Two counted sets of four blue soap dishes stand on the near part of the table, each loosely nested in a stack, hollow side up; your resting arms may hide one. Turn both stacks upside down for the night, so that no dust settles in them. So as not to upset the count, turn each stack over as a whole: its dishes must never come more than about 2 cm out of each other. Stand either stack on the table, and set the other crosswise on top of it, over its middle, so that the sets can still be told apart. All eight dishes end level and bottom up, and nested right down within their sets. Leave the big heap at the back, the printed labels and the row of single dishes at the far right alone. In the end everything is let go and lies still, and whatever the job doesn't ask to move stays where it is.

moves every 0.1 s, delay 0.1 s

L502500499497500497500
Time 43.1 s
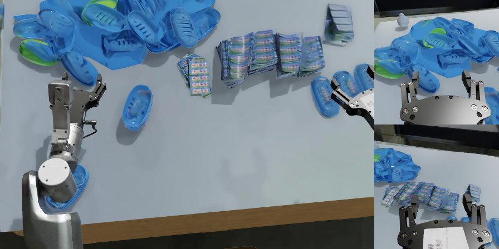C570 R579696349465523591593496537070e585726227 L438729361503524597600500497070e445727219

L504500497494501495500
L507496496490502492500
L509496494487502490500
L511493494487503491500
L512494493486505492500e490496520
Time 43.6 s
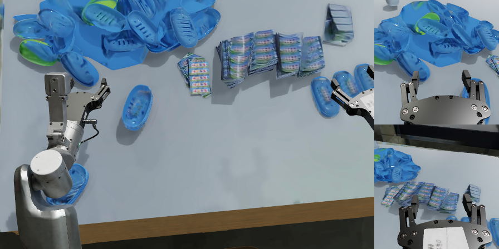C570 R579696349465523591593496537070e585726227 L441731358509541591599486496070e445727223

L512494493485506493500e485494523
L511495492485506496500
L513496492485507498500
L514499492484508499500
L511507487480510504500e411453524
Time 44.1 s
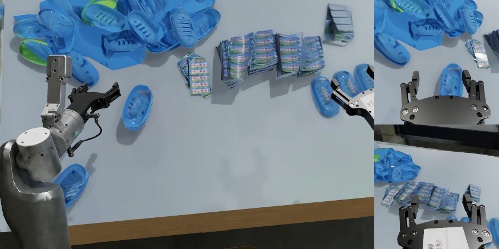C570 R579696349465523591593496537070e585726227 L449729354524559577596473491070e436722233

L512511483477512506500e418443531
L510514481475512509500e429437537
L506516480474511511500e444435541
L502516483475509514500e461437543
L501514487479508514500e477441543
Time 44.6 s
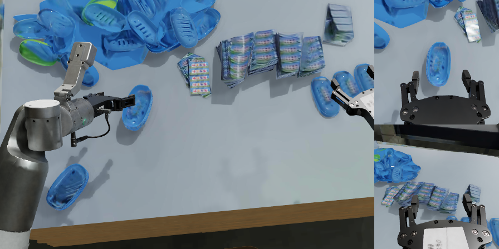C570 R579696349465523591593496537070e585726227 L458733348532580551595473483070e411704245

L501510493483508514500e491449540
L502510495486507513500
L505510497487505513500
L506511496486505513500
L506512497487505513500e520456535
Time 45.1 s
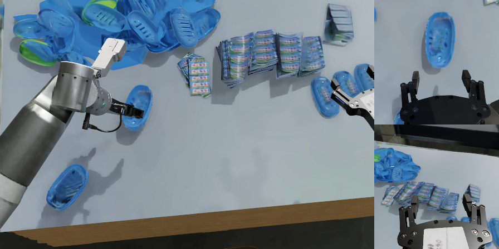C570 R579696349465523591593496537070e585726227 L462740343518596520597487478070e409682264

L501510499490503513500
L500507500493502509500
L501507500496501505500e513479514
L499506500497501504500
L500507499498501503500
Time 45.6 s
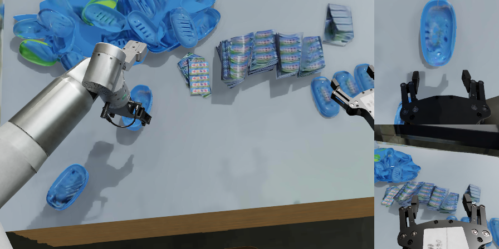C570 R579696349465523591593496537070e585726227 L463745342504600504597497474070e417667275

L502507499498500503500
L502507498498500503500e510486507
L502506499498501503500
L499503501
hold
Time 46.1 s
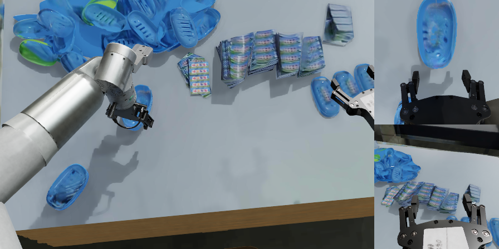C570 R579696349465523591593496537070e585726227 L464748341500600501596500473070e421663278

Le501493501
Le501493501
L498499501
hold
hold
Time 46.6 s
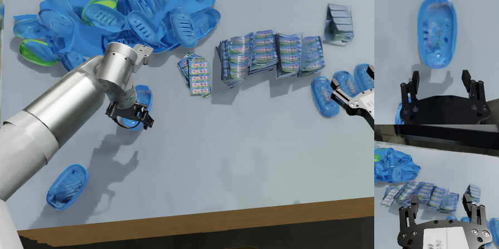C570 R579696349465523591593496537070e585726227 L464748341499600501596501473070e422662279

hold
hold
hold
hold
hold
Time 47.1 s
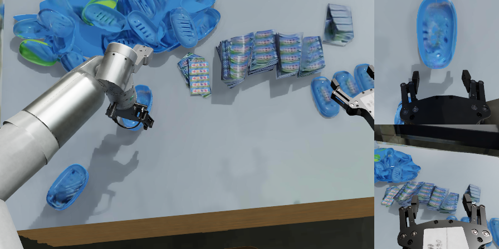C570 R579696349465523591593496537070e585726227 L464748341500600500596501473070e422662279

hold
L497504498
L494509497
L495513497
L499514497e502499501
L501515499e504497503
L498513501
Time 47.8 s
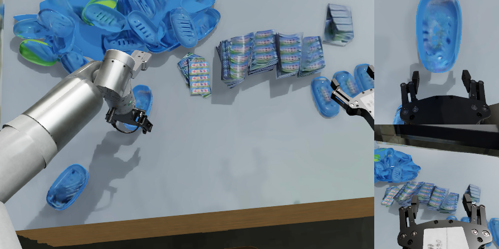C570 R579696349465523591593496537070e585726227 L463753340500600500596500473070e421663279

L499515503
L501519504
L504518508
L506515512e521505508
L506511515e524501509
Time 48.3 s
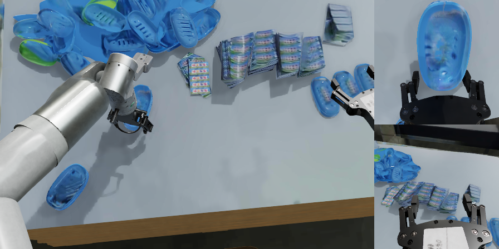C570 R579696349465523591593496537070e585726227 L464761343500600501596500473070e426667280

L503507518
L502503514
L503502509
L502501504499500500465
L501501501500500499465e505495502
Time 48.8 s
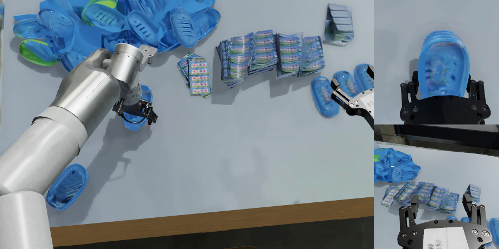C570 R579696349465523591593496537070e585726227 L465763350499600500596501473065e435668284

L500501500500500499475e502495501
L499501500500500501475
L499501500500500501475
R496501499501497500500 L500493499
R491503497502495500500 L500486499
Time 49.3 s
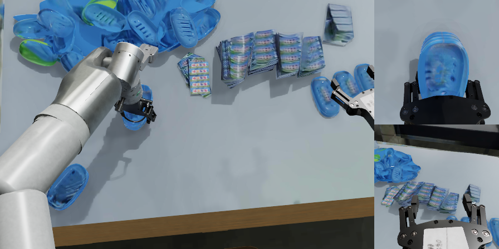C570 R578696349464523590592496538070e585726227 L466763350500600500596500473060e435666284

R485507494502492500500 L502474500503503497490
R480508492503489501500 L503467499507506494490
R477510492503488501500 L503470497510509491490e461471486
R476511492503488500500 L505477495512511490490e461475483
R474510491503488500500 L503482492512511491490
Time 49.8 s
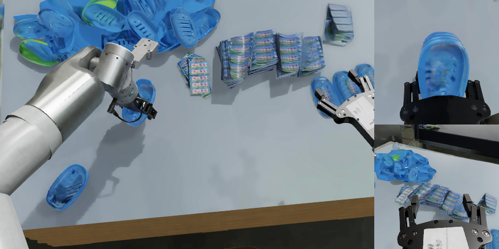C570 R569698345449517584585494553070e586726223 L468752349510599511593495463060e423658280

R474510491503488500500 L505483490512511489490
R474511491503488500500 L508484490512511489490
R474511491503488500500 L508484490512511489490
R472511491503487501500 L510484488512512489490
R472510491503487501500 L508485488511511489490
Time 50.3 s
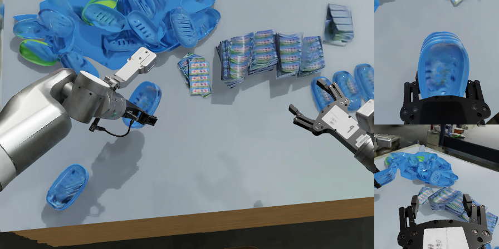C570 R556702340431511572571490570070e587726221 L471744345532590529581490443060e406654268

R472510491503488500500 L509486487511511489490
R472509491503488500500e512496500 L509487488512511489490
R471509490503488500500e515495502 L510488486511511489490
R472511490503488500500 L509489485511510489490
R472510490503487500500 L510489486511510489490
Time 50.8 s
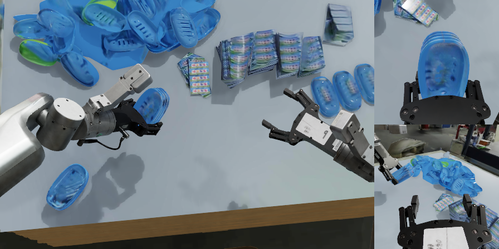C570 R541706335417507556555485583070e590724223 L477736340555574539565491425060e396655257

R473509492504488500500 L510491485511511490490
R473507492504488500500e515495511 L510491486511511490490
R472508491503487501500e519493513 L511492486511511489490
R474509492503487499500 L511493487511511489490
R474509492504488500500 L510494488511510489490
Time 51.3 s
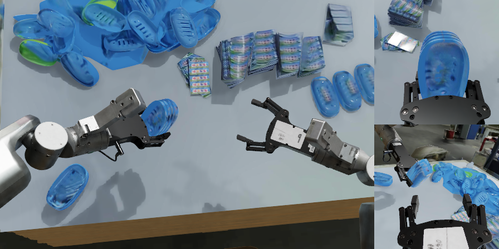C570 R527710330407503536535480592070e595723228 L484729333576552539547499412060e392659250

R476506493504488500500 L509494490511510490490
R476506493503488500500e513492522 L509495489511510490490
R477504495504488500500e517490525 L509494491512511489490
R479508494504487499500 L510495491511511489490
R479506494504487500500 L510496493511511490490
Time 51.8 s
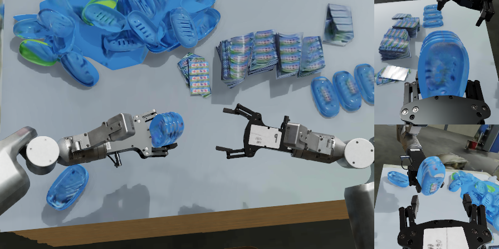C570 R516714326401501515515474595070e598721238 L489725327591528531529513405060e393665250

R481503496504489501500e505492526 L510497494511510491490
R488501498502493501500e513489519 L506499498507506494490e507515505
R492504499502493498500 L505500498506505494490e507516505
R491503498502492499500 L505498498507506493490
R490500499502493500500 L506500498507506494490
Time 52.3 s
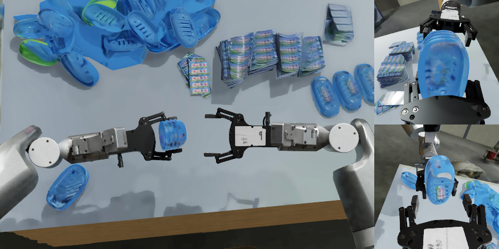C570 R509716323400500499499469595070e599717248 L493723324597510520517525405060e396672254

R493500499502496501500e510489514 L504499501504504496490
R494499499502497501500e515486513 L504499501502502497490
R496504499501497498500 L504498501503502497490
R494502499501497499500 L505499500503503497490
R493501499501497500500 L505499501503503497490
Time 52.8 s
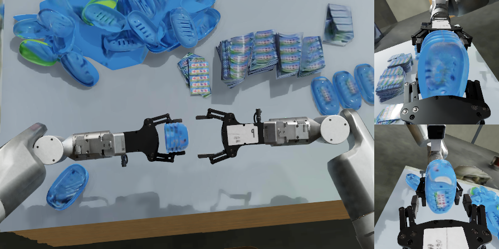C570 R505716323400500491492466594070e601714255 L495723323599503514512532406060e400676257

R493500499e507490511 L504498501503502497490
R496500500e510489509 L502499501
R501503499
hold
L501499501
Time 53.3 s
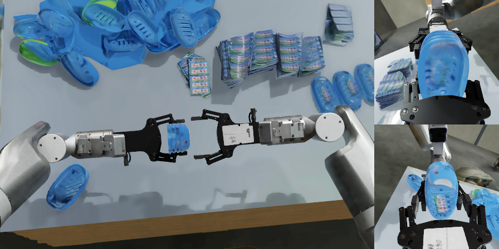C570 R503716322401500489490466593070e602712258 L496723323599500511510534407060e402677259

L501499501
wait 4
R495500502
R491501503
R485501501
R482501499e498496509
R481500498e499495510
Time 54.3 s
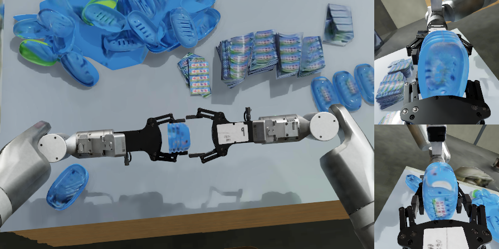C570 R499716323401499490491466593070e601712259 L496723324599500511511534407060e402677259

R484501497
R488500498
R489500498
R490500499
R491500499
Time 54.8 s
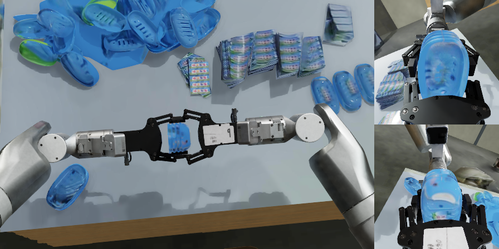C570 R493716322401500490490465593070e600711261 L496723324599500511511534407060e402677259

R492499499e500497506
R492500499e500496506
R494500498
R494500499
R496500499
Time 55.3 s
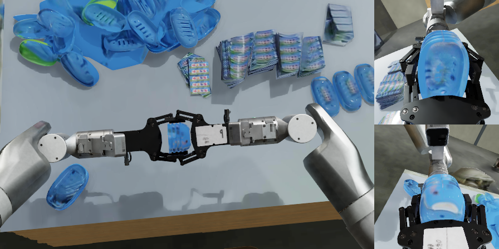C570 R490716322401499489490466593070e599711263 L496723324599500511511534407060e402677259

R497500499
R498500499
R498500499
R498500499
R498500499
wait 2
R499500499500499500464
R499500499500499500464
R498500499500499500475
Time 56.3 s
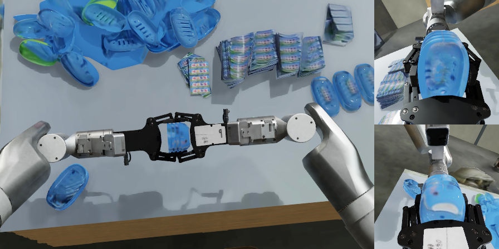C570 R489716322401500489490466593060e599711263 L496723324599500512511534407060e402677259

R498500499500500500476
R499500499500500500476
hold
L501499499500500500514
L501499499500500500510
L501499499500501500508
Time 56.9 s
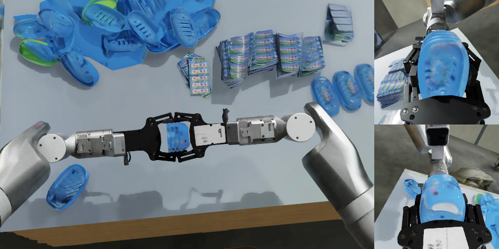C570 R489716322401500489490465593060e599711263 L496723324599499512511534407064e402677259

hold
L499500502
hold
hold
R503500501 L496500500
R506500501 L492500499
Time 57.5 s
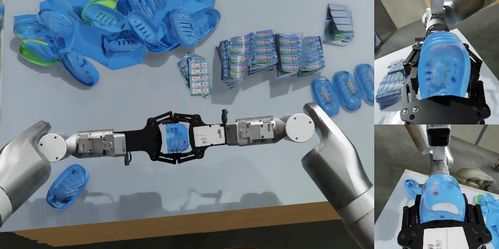C570 R489716321401500489490465593060e599711263 L496722323599500511510534407069e402677259

R511500501 L486500499
R514500502 L483500499
R515503502499501494490 L481501499499499501500
R514505502499502488490 L481501499e491504486
R512504502500502486490 L478501497495495506500e483495478
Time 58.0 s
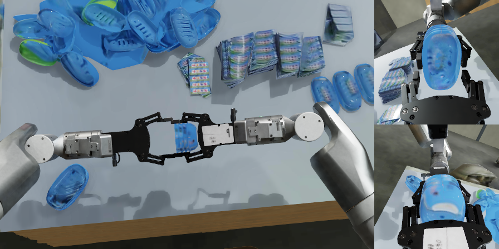C570 R494717322401505490489468594060e602709263 L489722323599500511510534407069e399676255

R509503501500502485490 L475503495491491510500
R508505500500502485490 L476500492491491512500
R508505500500502485490 L480500491490492512500
R507506501499502485490 L480500491490491512500
R507506501500502485490 L479501490490491513500
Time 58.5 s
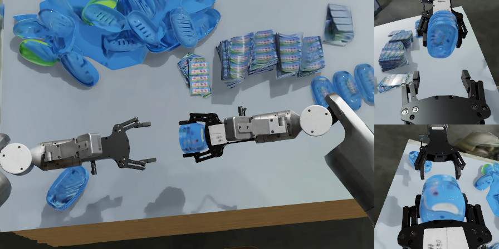C570 R498721323405532494485473595060e609702264 L478724320595522524520521404069e390668242

R507507501500502485490 L478501489490491512500
R508508501499502485490 L478500489490491512500
R508508501499502485490 L477502488490491513500
R508509501500502485490 L477501488490491512500
R507509501500502486490 L476503488490491512500
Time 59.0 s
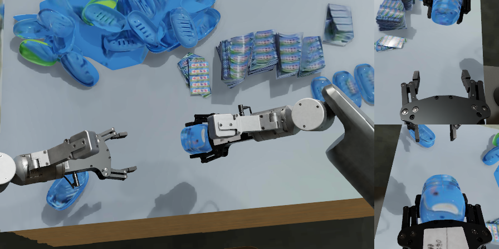C570 R502726324417556498483479596060e611697268 L466726315581548532533507406069e385660228

R507510501499502485490 L476503488490491513500
R507511501499502485490 L476503488490491513500
R505510501500501486490 L476503488491491512500
R505512500499501485490 L475505488491491512500
R505512501499502485490 L475506488490491513500
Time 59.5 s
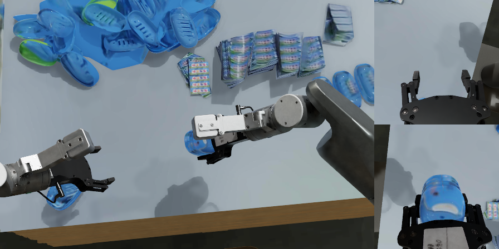C570 R506732325433574500482484597060e610693273 L455729309564569533547499412069e383657218

R505512501499502486490e493482519 L476506488490491513500
R506513501499502485490e492480519 L477506488490491512500
R508514503500502484490 L477508488490491512500
R505514502499502485490 L478509489490491512500
R505515501499502485490 L479510489490492512500
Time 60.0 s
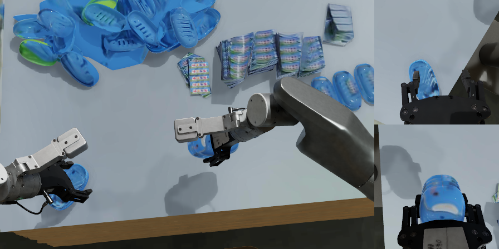C570 R510740325458591501484491598060e604685282 L440734302538589525564495423069e383656216

R505515502499502485490e484480520 L480511488490492513500
R506515501499502485490e482477521 L481512489490491513500
R508515504500502484490 L482512489489491512500
R506515503499501486490 L483513490490492511500
R504513502499501488490 L485513492491493510500
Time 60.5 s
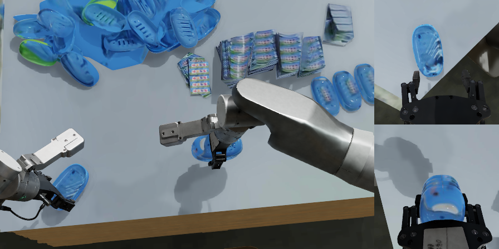C570 R513749326484599501486497599060e595678291 L429740296513598511577497436069e384656222

R504510502500502490490e482482512 L487511494493495508500
R503508501500501494490e488483509 L486507499497497506500
R505506504501500495490 L491507497498498503500
R504506503500500497490 L494507496497499502500e502493506
R502506501 L495507496498499502500e502493507
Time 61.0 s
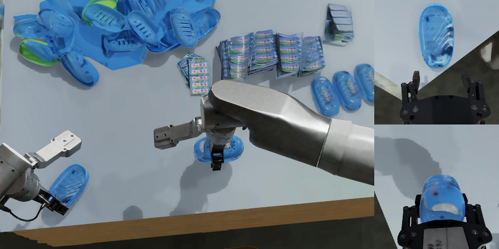C570 R514754326496600500488499599060e588673295 L424745293503600503582499442069e385650229

R502505501500501498490 L495505499499499502500
R502506500e494491504 L496505497
R502506500500500498490e494489504 L496505497498499501500
R504502503 L496505497
L498503498
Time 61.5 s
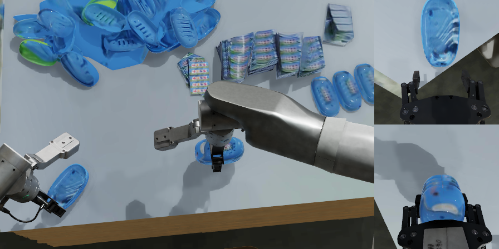C570 R515757326499600500488500599060e586671296 L421748292501600501582500443069e385649231

L500502499
hold
hold
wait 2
R500505500 L501504497500498500500
R500509499 L502509495500497500500
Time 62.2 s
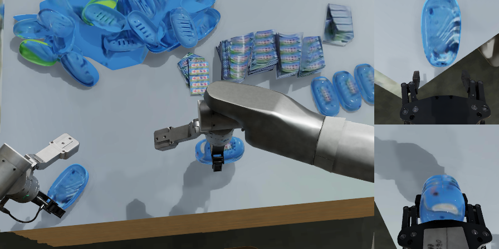C570 R515757326499600501488499599060e586671296 L421748292500600500583500444069e385649231

R500511497 L502513496
R500509498 L501515498
R500508499 L500516499
R501508500 L499517498
R501509499e497499501 L501518501
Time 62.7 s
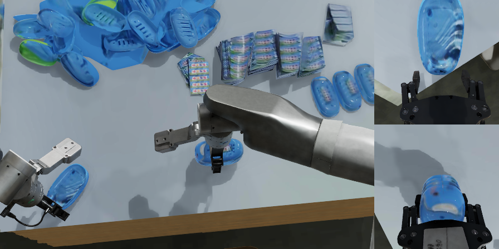C570 R515760326499600501488499599060e585673296 L422755291501600501584500446069e386651233

R501509499e497499501 L502519503
R501507500 L506517507
R500507501 L508514510
R500508499 L509510514
R501508499 L509506515
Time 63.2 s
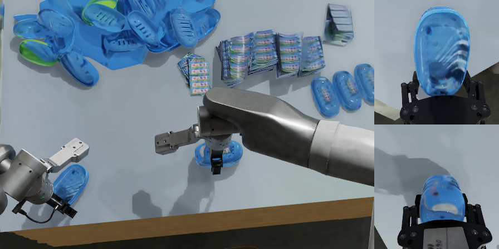C570 R515764326499600501488499599060e584673296 L424763295501600500584500446069e388652241

R500506499 L508503512
R500505499 L506501509
R500503500500500499514 L503501505500500500466
R501501500500500499511 L501500503500500500466
R501501499500500500509 L500500501500500500475
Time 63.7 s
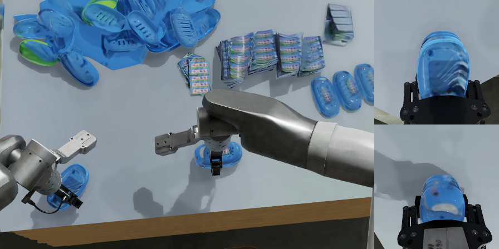C570 R515766326499600500488499599064e584674296 L427764299500600500584500446060e390653246

L500500500500500500475
L500500500500500500475
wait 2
R500497500 L500492500
R500493500 L500485500
R500487501 L506474503504502497490
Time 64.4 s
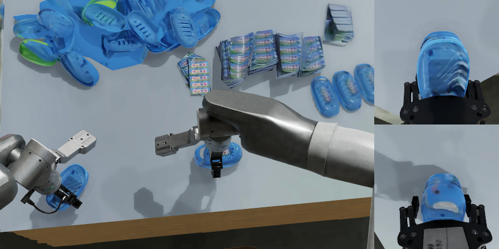C570 R515766326499600500488500599069e584674296 L427763299500600499584500446060e390652245

R500482501 L510467505507505493490
R500480501e502482503 L514470507509508490490
R499480501e502482503 L516476508511509488490
R501476504502499505500 L518481506511509487490
R500472501501498511500 L519482506511509487490
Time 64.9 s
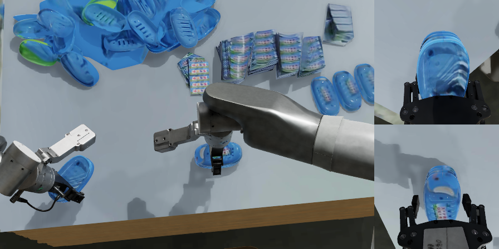C570 R515758326499600500488500599069e585669297 L432751302513598511578497437060e386649235

R500472502501498516500 L522483508511509487490
R499475501502497518500 L524483508511509487490
R500478499502497519500 L525484509511510487490e497509485
R500479498501497519500 L527484509511510487490e498509489
R500479499501498519500 L529486509511509486490
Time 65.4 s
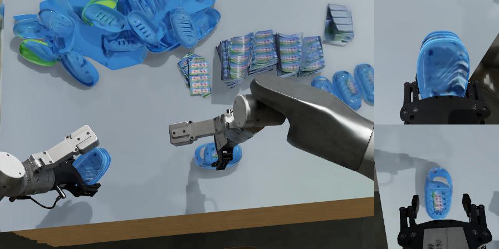C570 R514746326472596501483494598069e602668290 L444742306539588526564495423060e384652225

R499480499502498519500 L529487509511509487490
R499480498501497519500 L528487510510510488490
R500480498501497519500 L530487510511510487490
R500481500501498519500 L530488511511510487490
R499483499501498519500 L530490509510510488490
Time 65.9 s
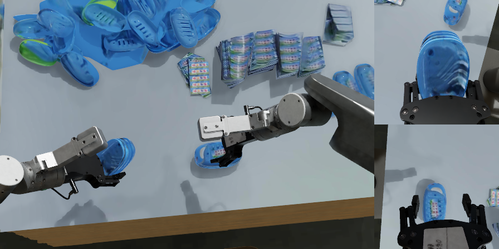C570 R512733325438578500481485597069e616671278 L461734313566567534546499411060e384654227

R498484499501497519500 L531490510511510488490
R499484500501498518500 L531491509510510487490
R498485500501498518500 L530492509510510487490
R497486499502498519500e504514489 L529492509510510488490e509517523
R497489499501498518500e501517491 L528493508510510488490e510519523
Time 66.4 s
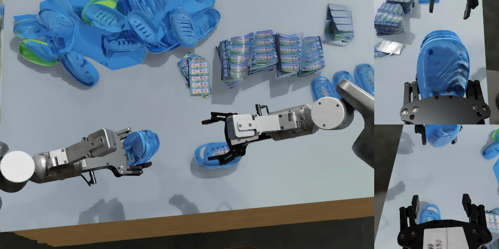C570 R510724324415552497482476595069e621674271 L477727318585543532530510405060e387657239

R496490499500497518500 L527494508511509487490
R494490500501497519500 L525496507511509487490
R493492499501497517500 L522497506509509489490
R496497499500498511500 L514499504506506493490
R495497499500499510500 L511498504506505493490
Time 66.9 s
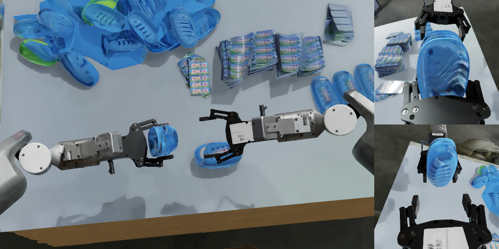C570 R508718323403523492485470594069e620681269 L489724322596518523518523404060e393666251

R494496499501498511500 L511498503506506492490
R494498499500498510500 L511499503505505493490
R496498500500499508500 L508499503504504495490
R495498500500499506500 L506499502503503496490
R494499499500499505500 L507499502503502497490
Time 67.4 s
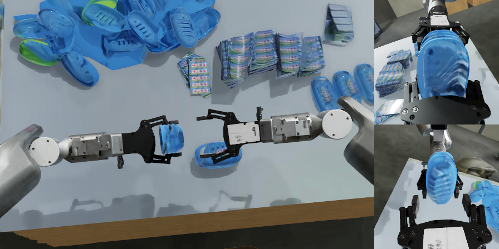C570 R506717323401508490488467594069e617686270 L493723323599506515513530405060e399672257

R493498499500499505500 L507499502503502497490
R494498499500499505500 L508498502503503496490e507513503
R495498500501499504500 L506498502502502497490e505513500
R497500500 L503499501
hold
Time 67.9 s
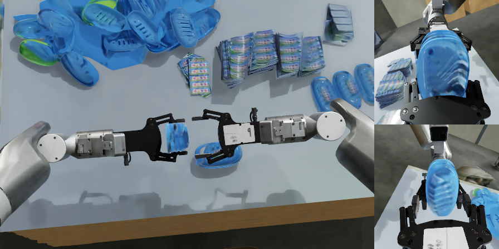C570 R504716322401501489489466593069e615689271 L496723323599500512511533406060e402677259

hold
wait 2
R495499501
R490499502
R486499501
R485499500
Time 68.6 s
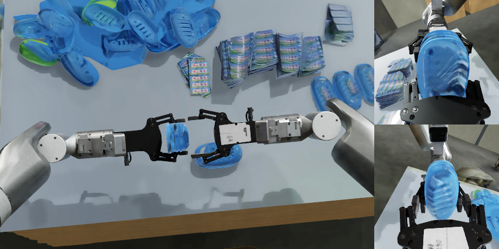C570 R501716323401500489489465593069e613690272 L496722323599500512511534406060e402677259

R485500499
R484500498
R485499498
R486499498
R490499498
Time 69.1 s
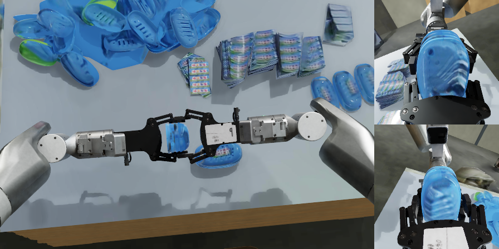C570 R494716322401500489490465593069e610692274 L496722323599500512511534406060e402677259

R492500498
R492500499
R492500499
R492499499
R495500499
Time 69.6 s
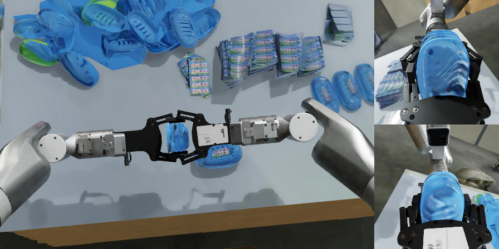C570 R490716322401500489489465593069e608692275 L496722323599500512511534406060e402677259

R496499499
R495500500
R496500500e497505499
Re499504498
hold
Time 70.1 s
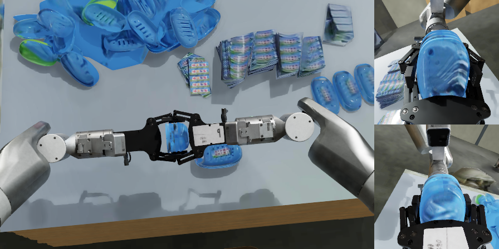C570 R488716322401500489489465593069e607693275 L496723324599500512511534407060e402677259

hold
hold
hold
R499500499499500500466
R499500499499500500466
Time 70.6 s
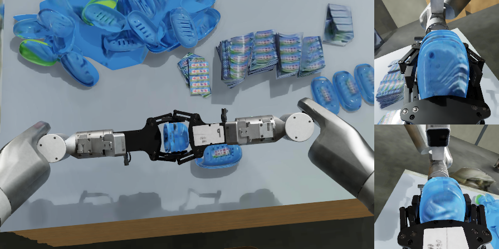C570 R488716322401500489489465593065e607694275 L496723324599500512511534407060e402677259

R499500499500500500476
R499500499500500500476
R499499499500500501476
L500500500500500500514
L500500500500500500510
L500499500500500500508
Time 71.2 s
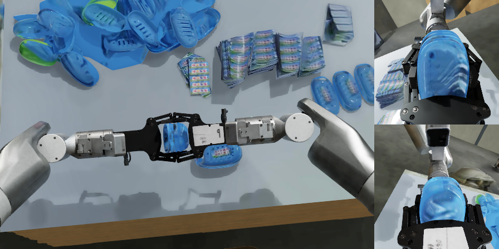C570 R488716321401500489490465593060e607694275 L496723324599500512511534406064e402677259

hold
hold
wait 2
R504500501 L496501500
R508500501 L493501500
R514501502501499498490 L487500500
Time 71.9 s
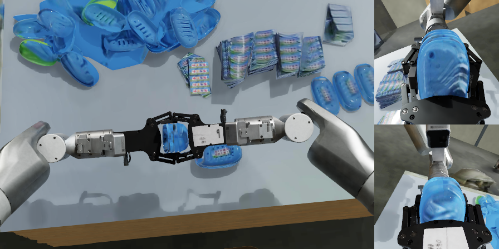C570 R488716321401499489490465593060e607694275 L496722323599500511511534406069e401677259

R518501502502498496490 L483500499
R516500504507495492490 L480501499
R514501504510492489490 L479501499e494507488
R510500504511492488490 L472501499e492508485
R509501504510493489490 L465501499
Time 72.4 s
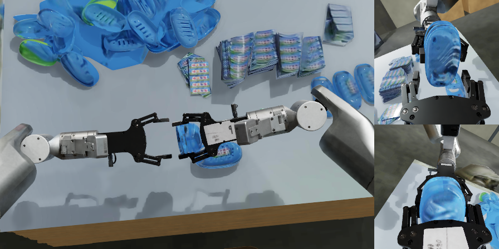C570 R495717321403512480476458588060e609689276 L487722322599500511510534406069e399677255

R506500503507495492490 L472501500
R506501503507494491490 L473502499
R508503501509492489490 L470501497
R508502503511491488490 L478502500
R508503503511491487490 L492502501e499507495
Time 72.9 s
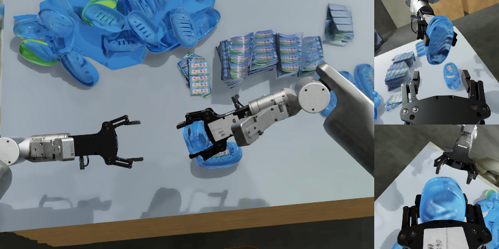C570 R499719321410533471457451576060e608683280 L472722321599500511511534406069e396678250

R508503502511491487490 Le501507496
R508502502511491488490
R508503502511490488490
R508504502511490488490
R508505502512490488490e495476511
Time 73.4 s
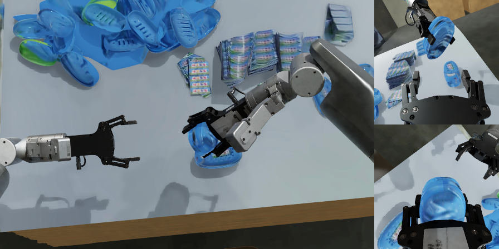C570 R504722322426558466434450557060e605677285 L472722321599500512511534407069e396679249

R509505501511491487490e495473511
R509506501511490487490
R508506502511490487490
R508508501511490487490
R507507501511490488490e492475508
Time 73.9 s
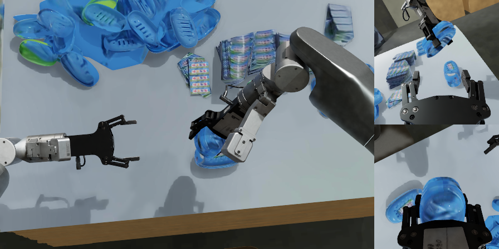C570 R508726322445577468418457537060e602668290 L471722321599500512511534407069e396679249

R508509501511491488490e492472508
R510509502512490486490
R508510501511490487490
R507510501511490487490
R508512501511491487490e487477507 Le501505497
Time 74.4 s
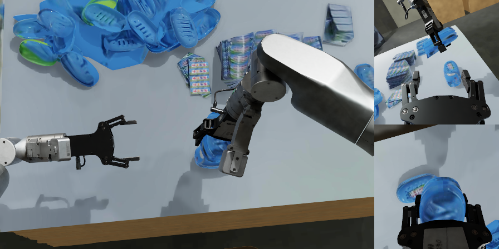C570 R513732323471594479404473512060e597659293 L471722321599500512511534407069e396679248

R506512500511491487490e485474507 Le501505497
R509513502511490487490
R506512501510491489490
R504509500507494492490e486483504
R503506500504496495490e488480503
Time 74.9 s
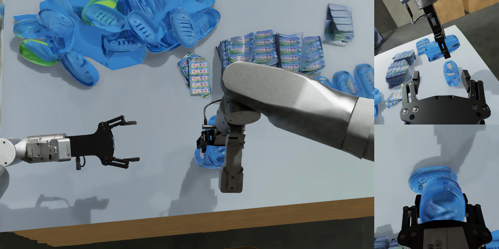C570 R517739323493600494401492493060e591652296 L471723321599500512511534406069e396680248

R505505503503498496490
R504506503502499497490
R502506502502499498490
R502507501502499498490e492489501
R502507500502499498490e491487501
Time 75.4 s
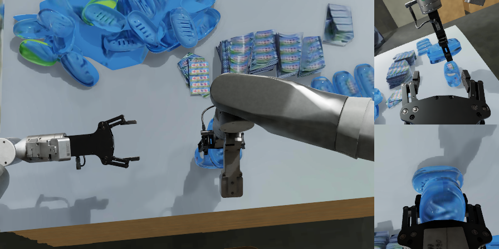C570 R518742323498600498401498490060e588648297 L471722321599500512511534407069e396680248

R503503502502499498490
R501500502
R500499502
R500499502
R500499502
R500499502
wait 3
R499504501
R499509501
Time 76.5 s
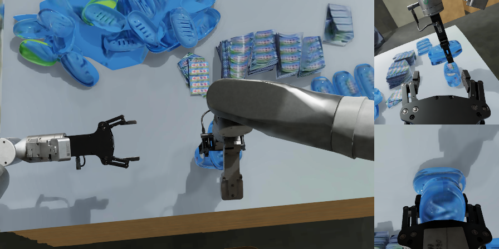C570 R518744323499600499401499489060e586645297 L471722321599500512511534407069e396680248

R499514499
R500515498
R500515498e494503502
R500516499e494503502
R502515499
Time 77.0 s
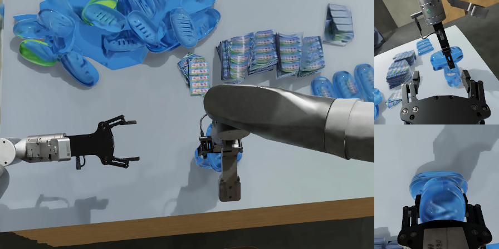C570 R518749323499600499401499489060e584647298 L471722321599500512511534407069e396680248

R501515499
R500512498
R500508498
R500503499500501500514
R500502499500501500511
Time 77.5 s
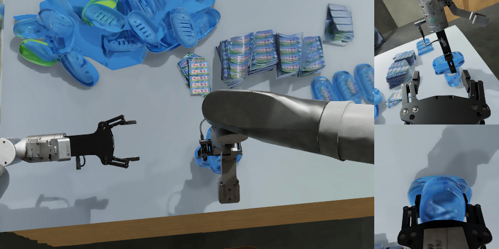C570 R518755324499600500401499489060e583649298 L471722321599500512511534407069e396680248

R500501499500500500509
hold
hold
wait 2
R500498499
R500494500
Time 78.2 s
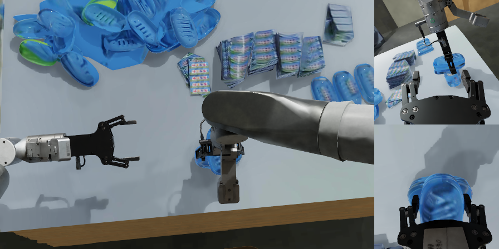C570 R518755323500600500401500489069e583649298 L471722321599500512511534407069e396680248

R500489501
R500484502
R500483501
R500483501
R500482502
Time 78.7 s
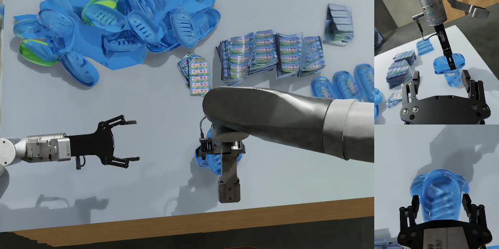C570 R518750323500600500401500489069e583647298 L471722321599500512511534407069e396680248

R500481502
R500474502
R500467501
R499465503e501475493
R499467503e499474493
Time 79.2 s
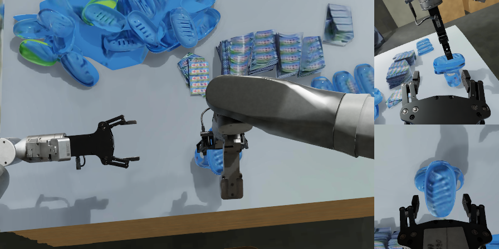C570 R518738323500600499401500489069e586640296 L471722321599500512511534407069e396680248

R501480503
R500493502
hold
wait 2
R500506500503500500500
R500512501506500500500
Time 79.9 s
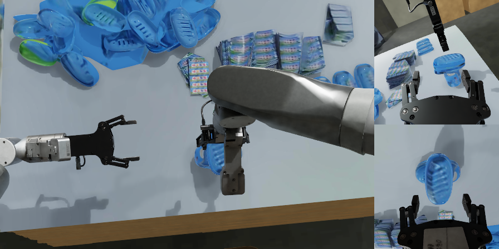C570 R518732324499600501401500489069e586635295 L471722321599500512511534407069e396680248

R500520500506500501500
R501525501507501501500
R502526501505501500500
R501524499502500500500
R500514500
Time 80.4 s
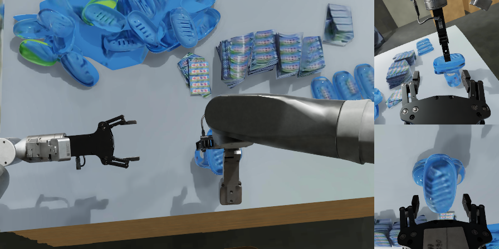C570 R518742325498599512401500490069e586638295 L471722321599500512511534407069e396680248

R500512501
R499512503
R500511501
R500509501
R500508502
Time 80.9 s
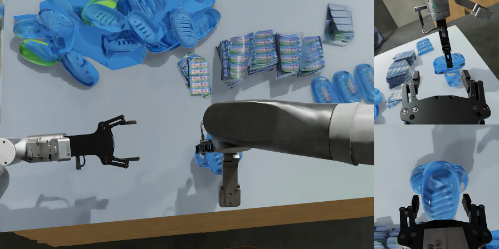C570 R518748325498599512401500489069e584642297 L471722321599500512511534407069e396680248

R500508502
R500507502
R500507502
R500506501
R500506501
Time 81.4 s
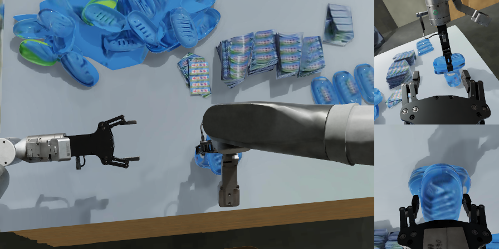C570 R518751326498599512401500490069e583644297 L471722321599500512511534407069e396680248

R499505501
R500503501
hold
hold
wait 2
R500501501501500500466
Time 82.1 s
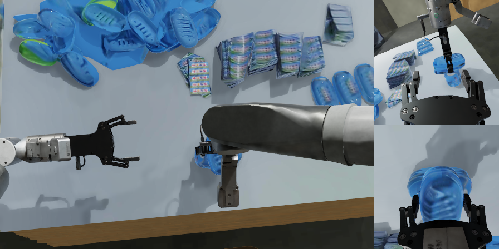C570 R518753326498599512401500489069e583644298 L471722321599500512511534407069e396680248

R500500501501500500466
R500500500500500500476
R500500500500500500476
R500500500500500500476
R500499500499500500490
R500497500
R499496501496500500490
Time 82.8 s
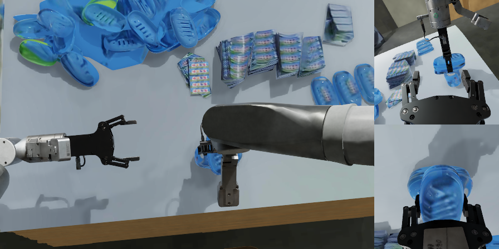C570 R518753326498599513401500490060e583644298 L471722321599500512511534407069e396680248

R499495502495500500490
R499495505495500500490
R499497503494500499490
R499498503496500499490
R498499502497500500490
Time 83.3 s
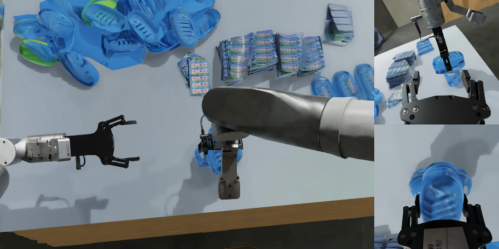C570 R518751326500600503401500490060e581645298 L471722321599500512511534407069e396680248

hold
R499499502
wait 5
R500501499
R500502498
R500503498
R501503498
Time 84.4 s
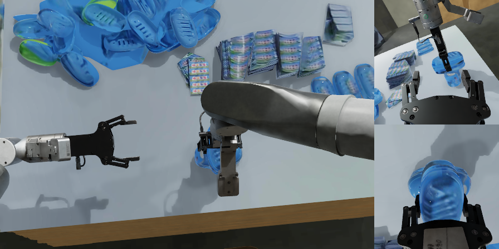C570 R518751327500600501401500490060e581645298 L471722321599500512511534407069e396680248

R501503499
R501503500
R501502500
hold
hold
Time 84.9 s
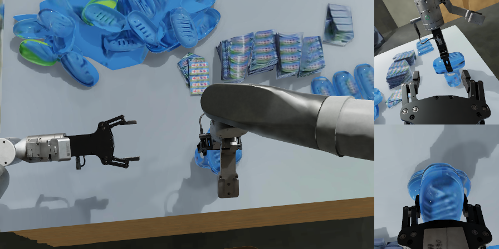C570 R518752326499600500401499489060e581646298 L471722321599500512511534407069e396680248

hold
R500501501500500500514
R500501501500500500511
R500500500500500500509
hold
hold
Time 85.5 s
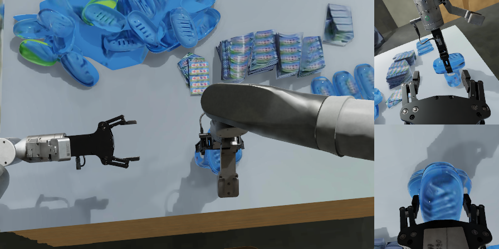C570 R518752326499600501401499490069e581646298 L471722321599500512511534407069e396680248

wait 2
R500497500
R500493500
R500487500
R500482501
R500480501
R500480501
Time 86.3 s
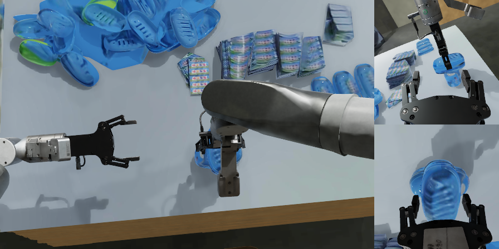C570 R518747326500600500401500489069e581643298 L471722321599500512511534407069e396680248

R500476501
R500471501
R499467502
R499467502
R499479502
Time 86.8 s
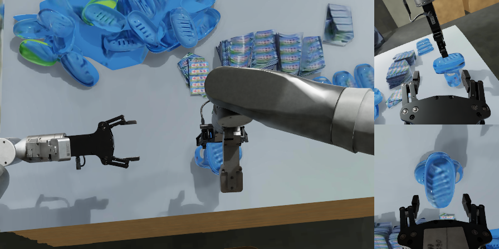C570 R518735326500600500401500490069e584637296 L471722321599500512511534407069e396680248

R500492502
hold
hold
hold
hold
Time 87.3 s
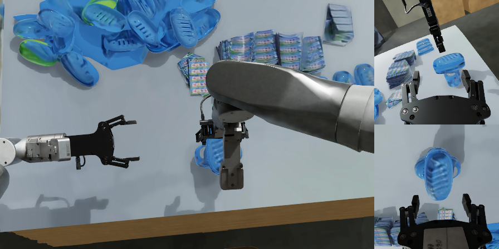C570 R518731326499600501401500489069e584635295 L471722321599500512511534407069e396680248

hold
hold
hold
hold
hold
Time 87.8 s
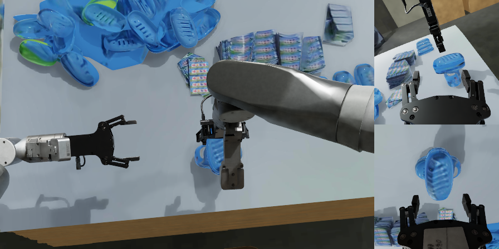C570 R518731326499600501401500490069e584635295 L471722321599500512511534407069e396680248

hold
hold
hold
hold
hold
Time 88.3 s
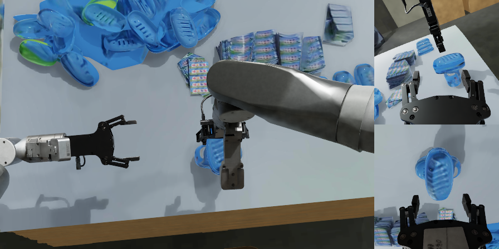C570 R518731326499600501401500490069e584635295 L471722321599500512511534407069e396680248

done
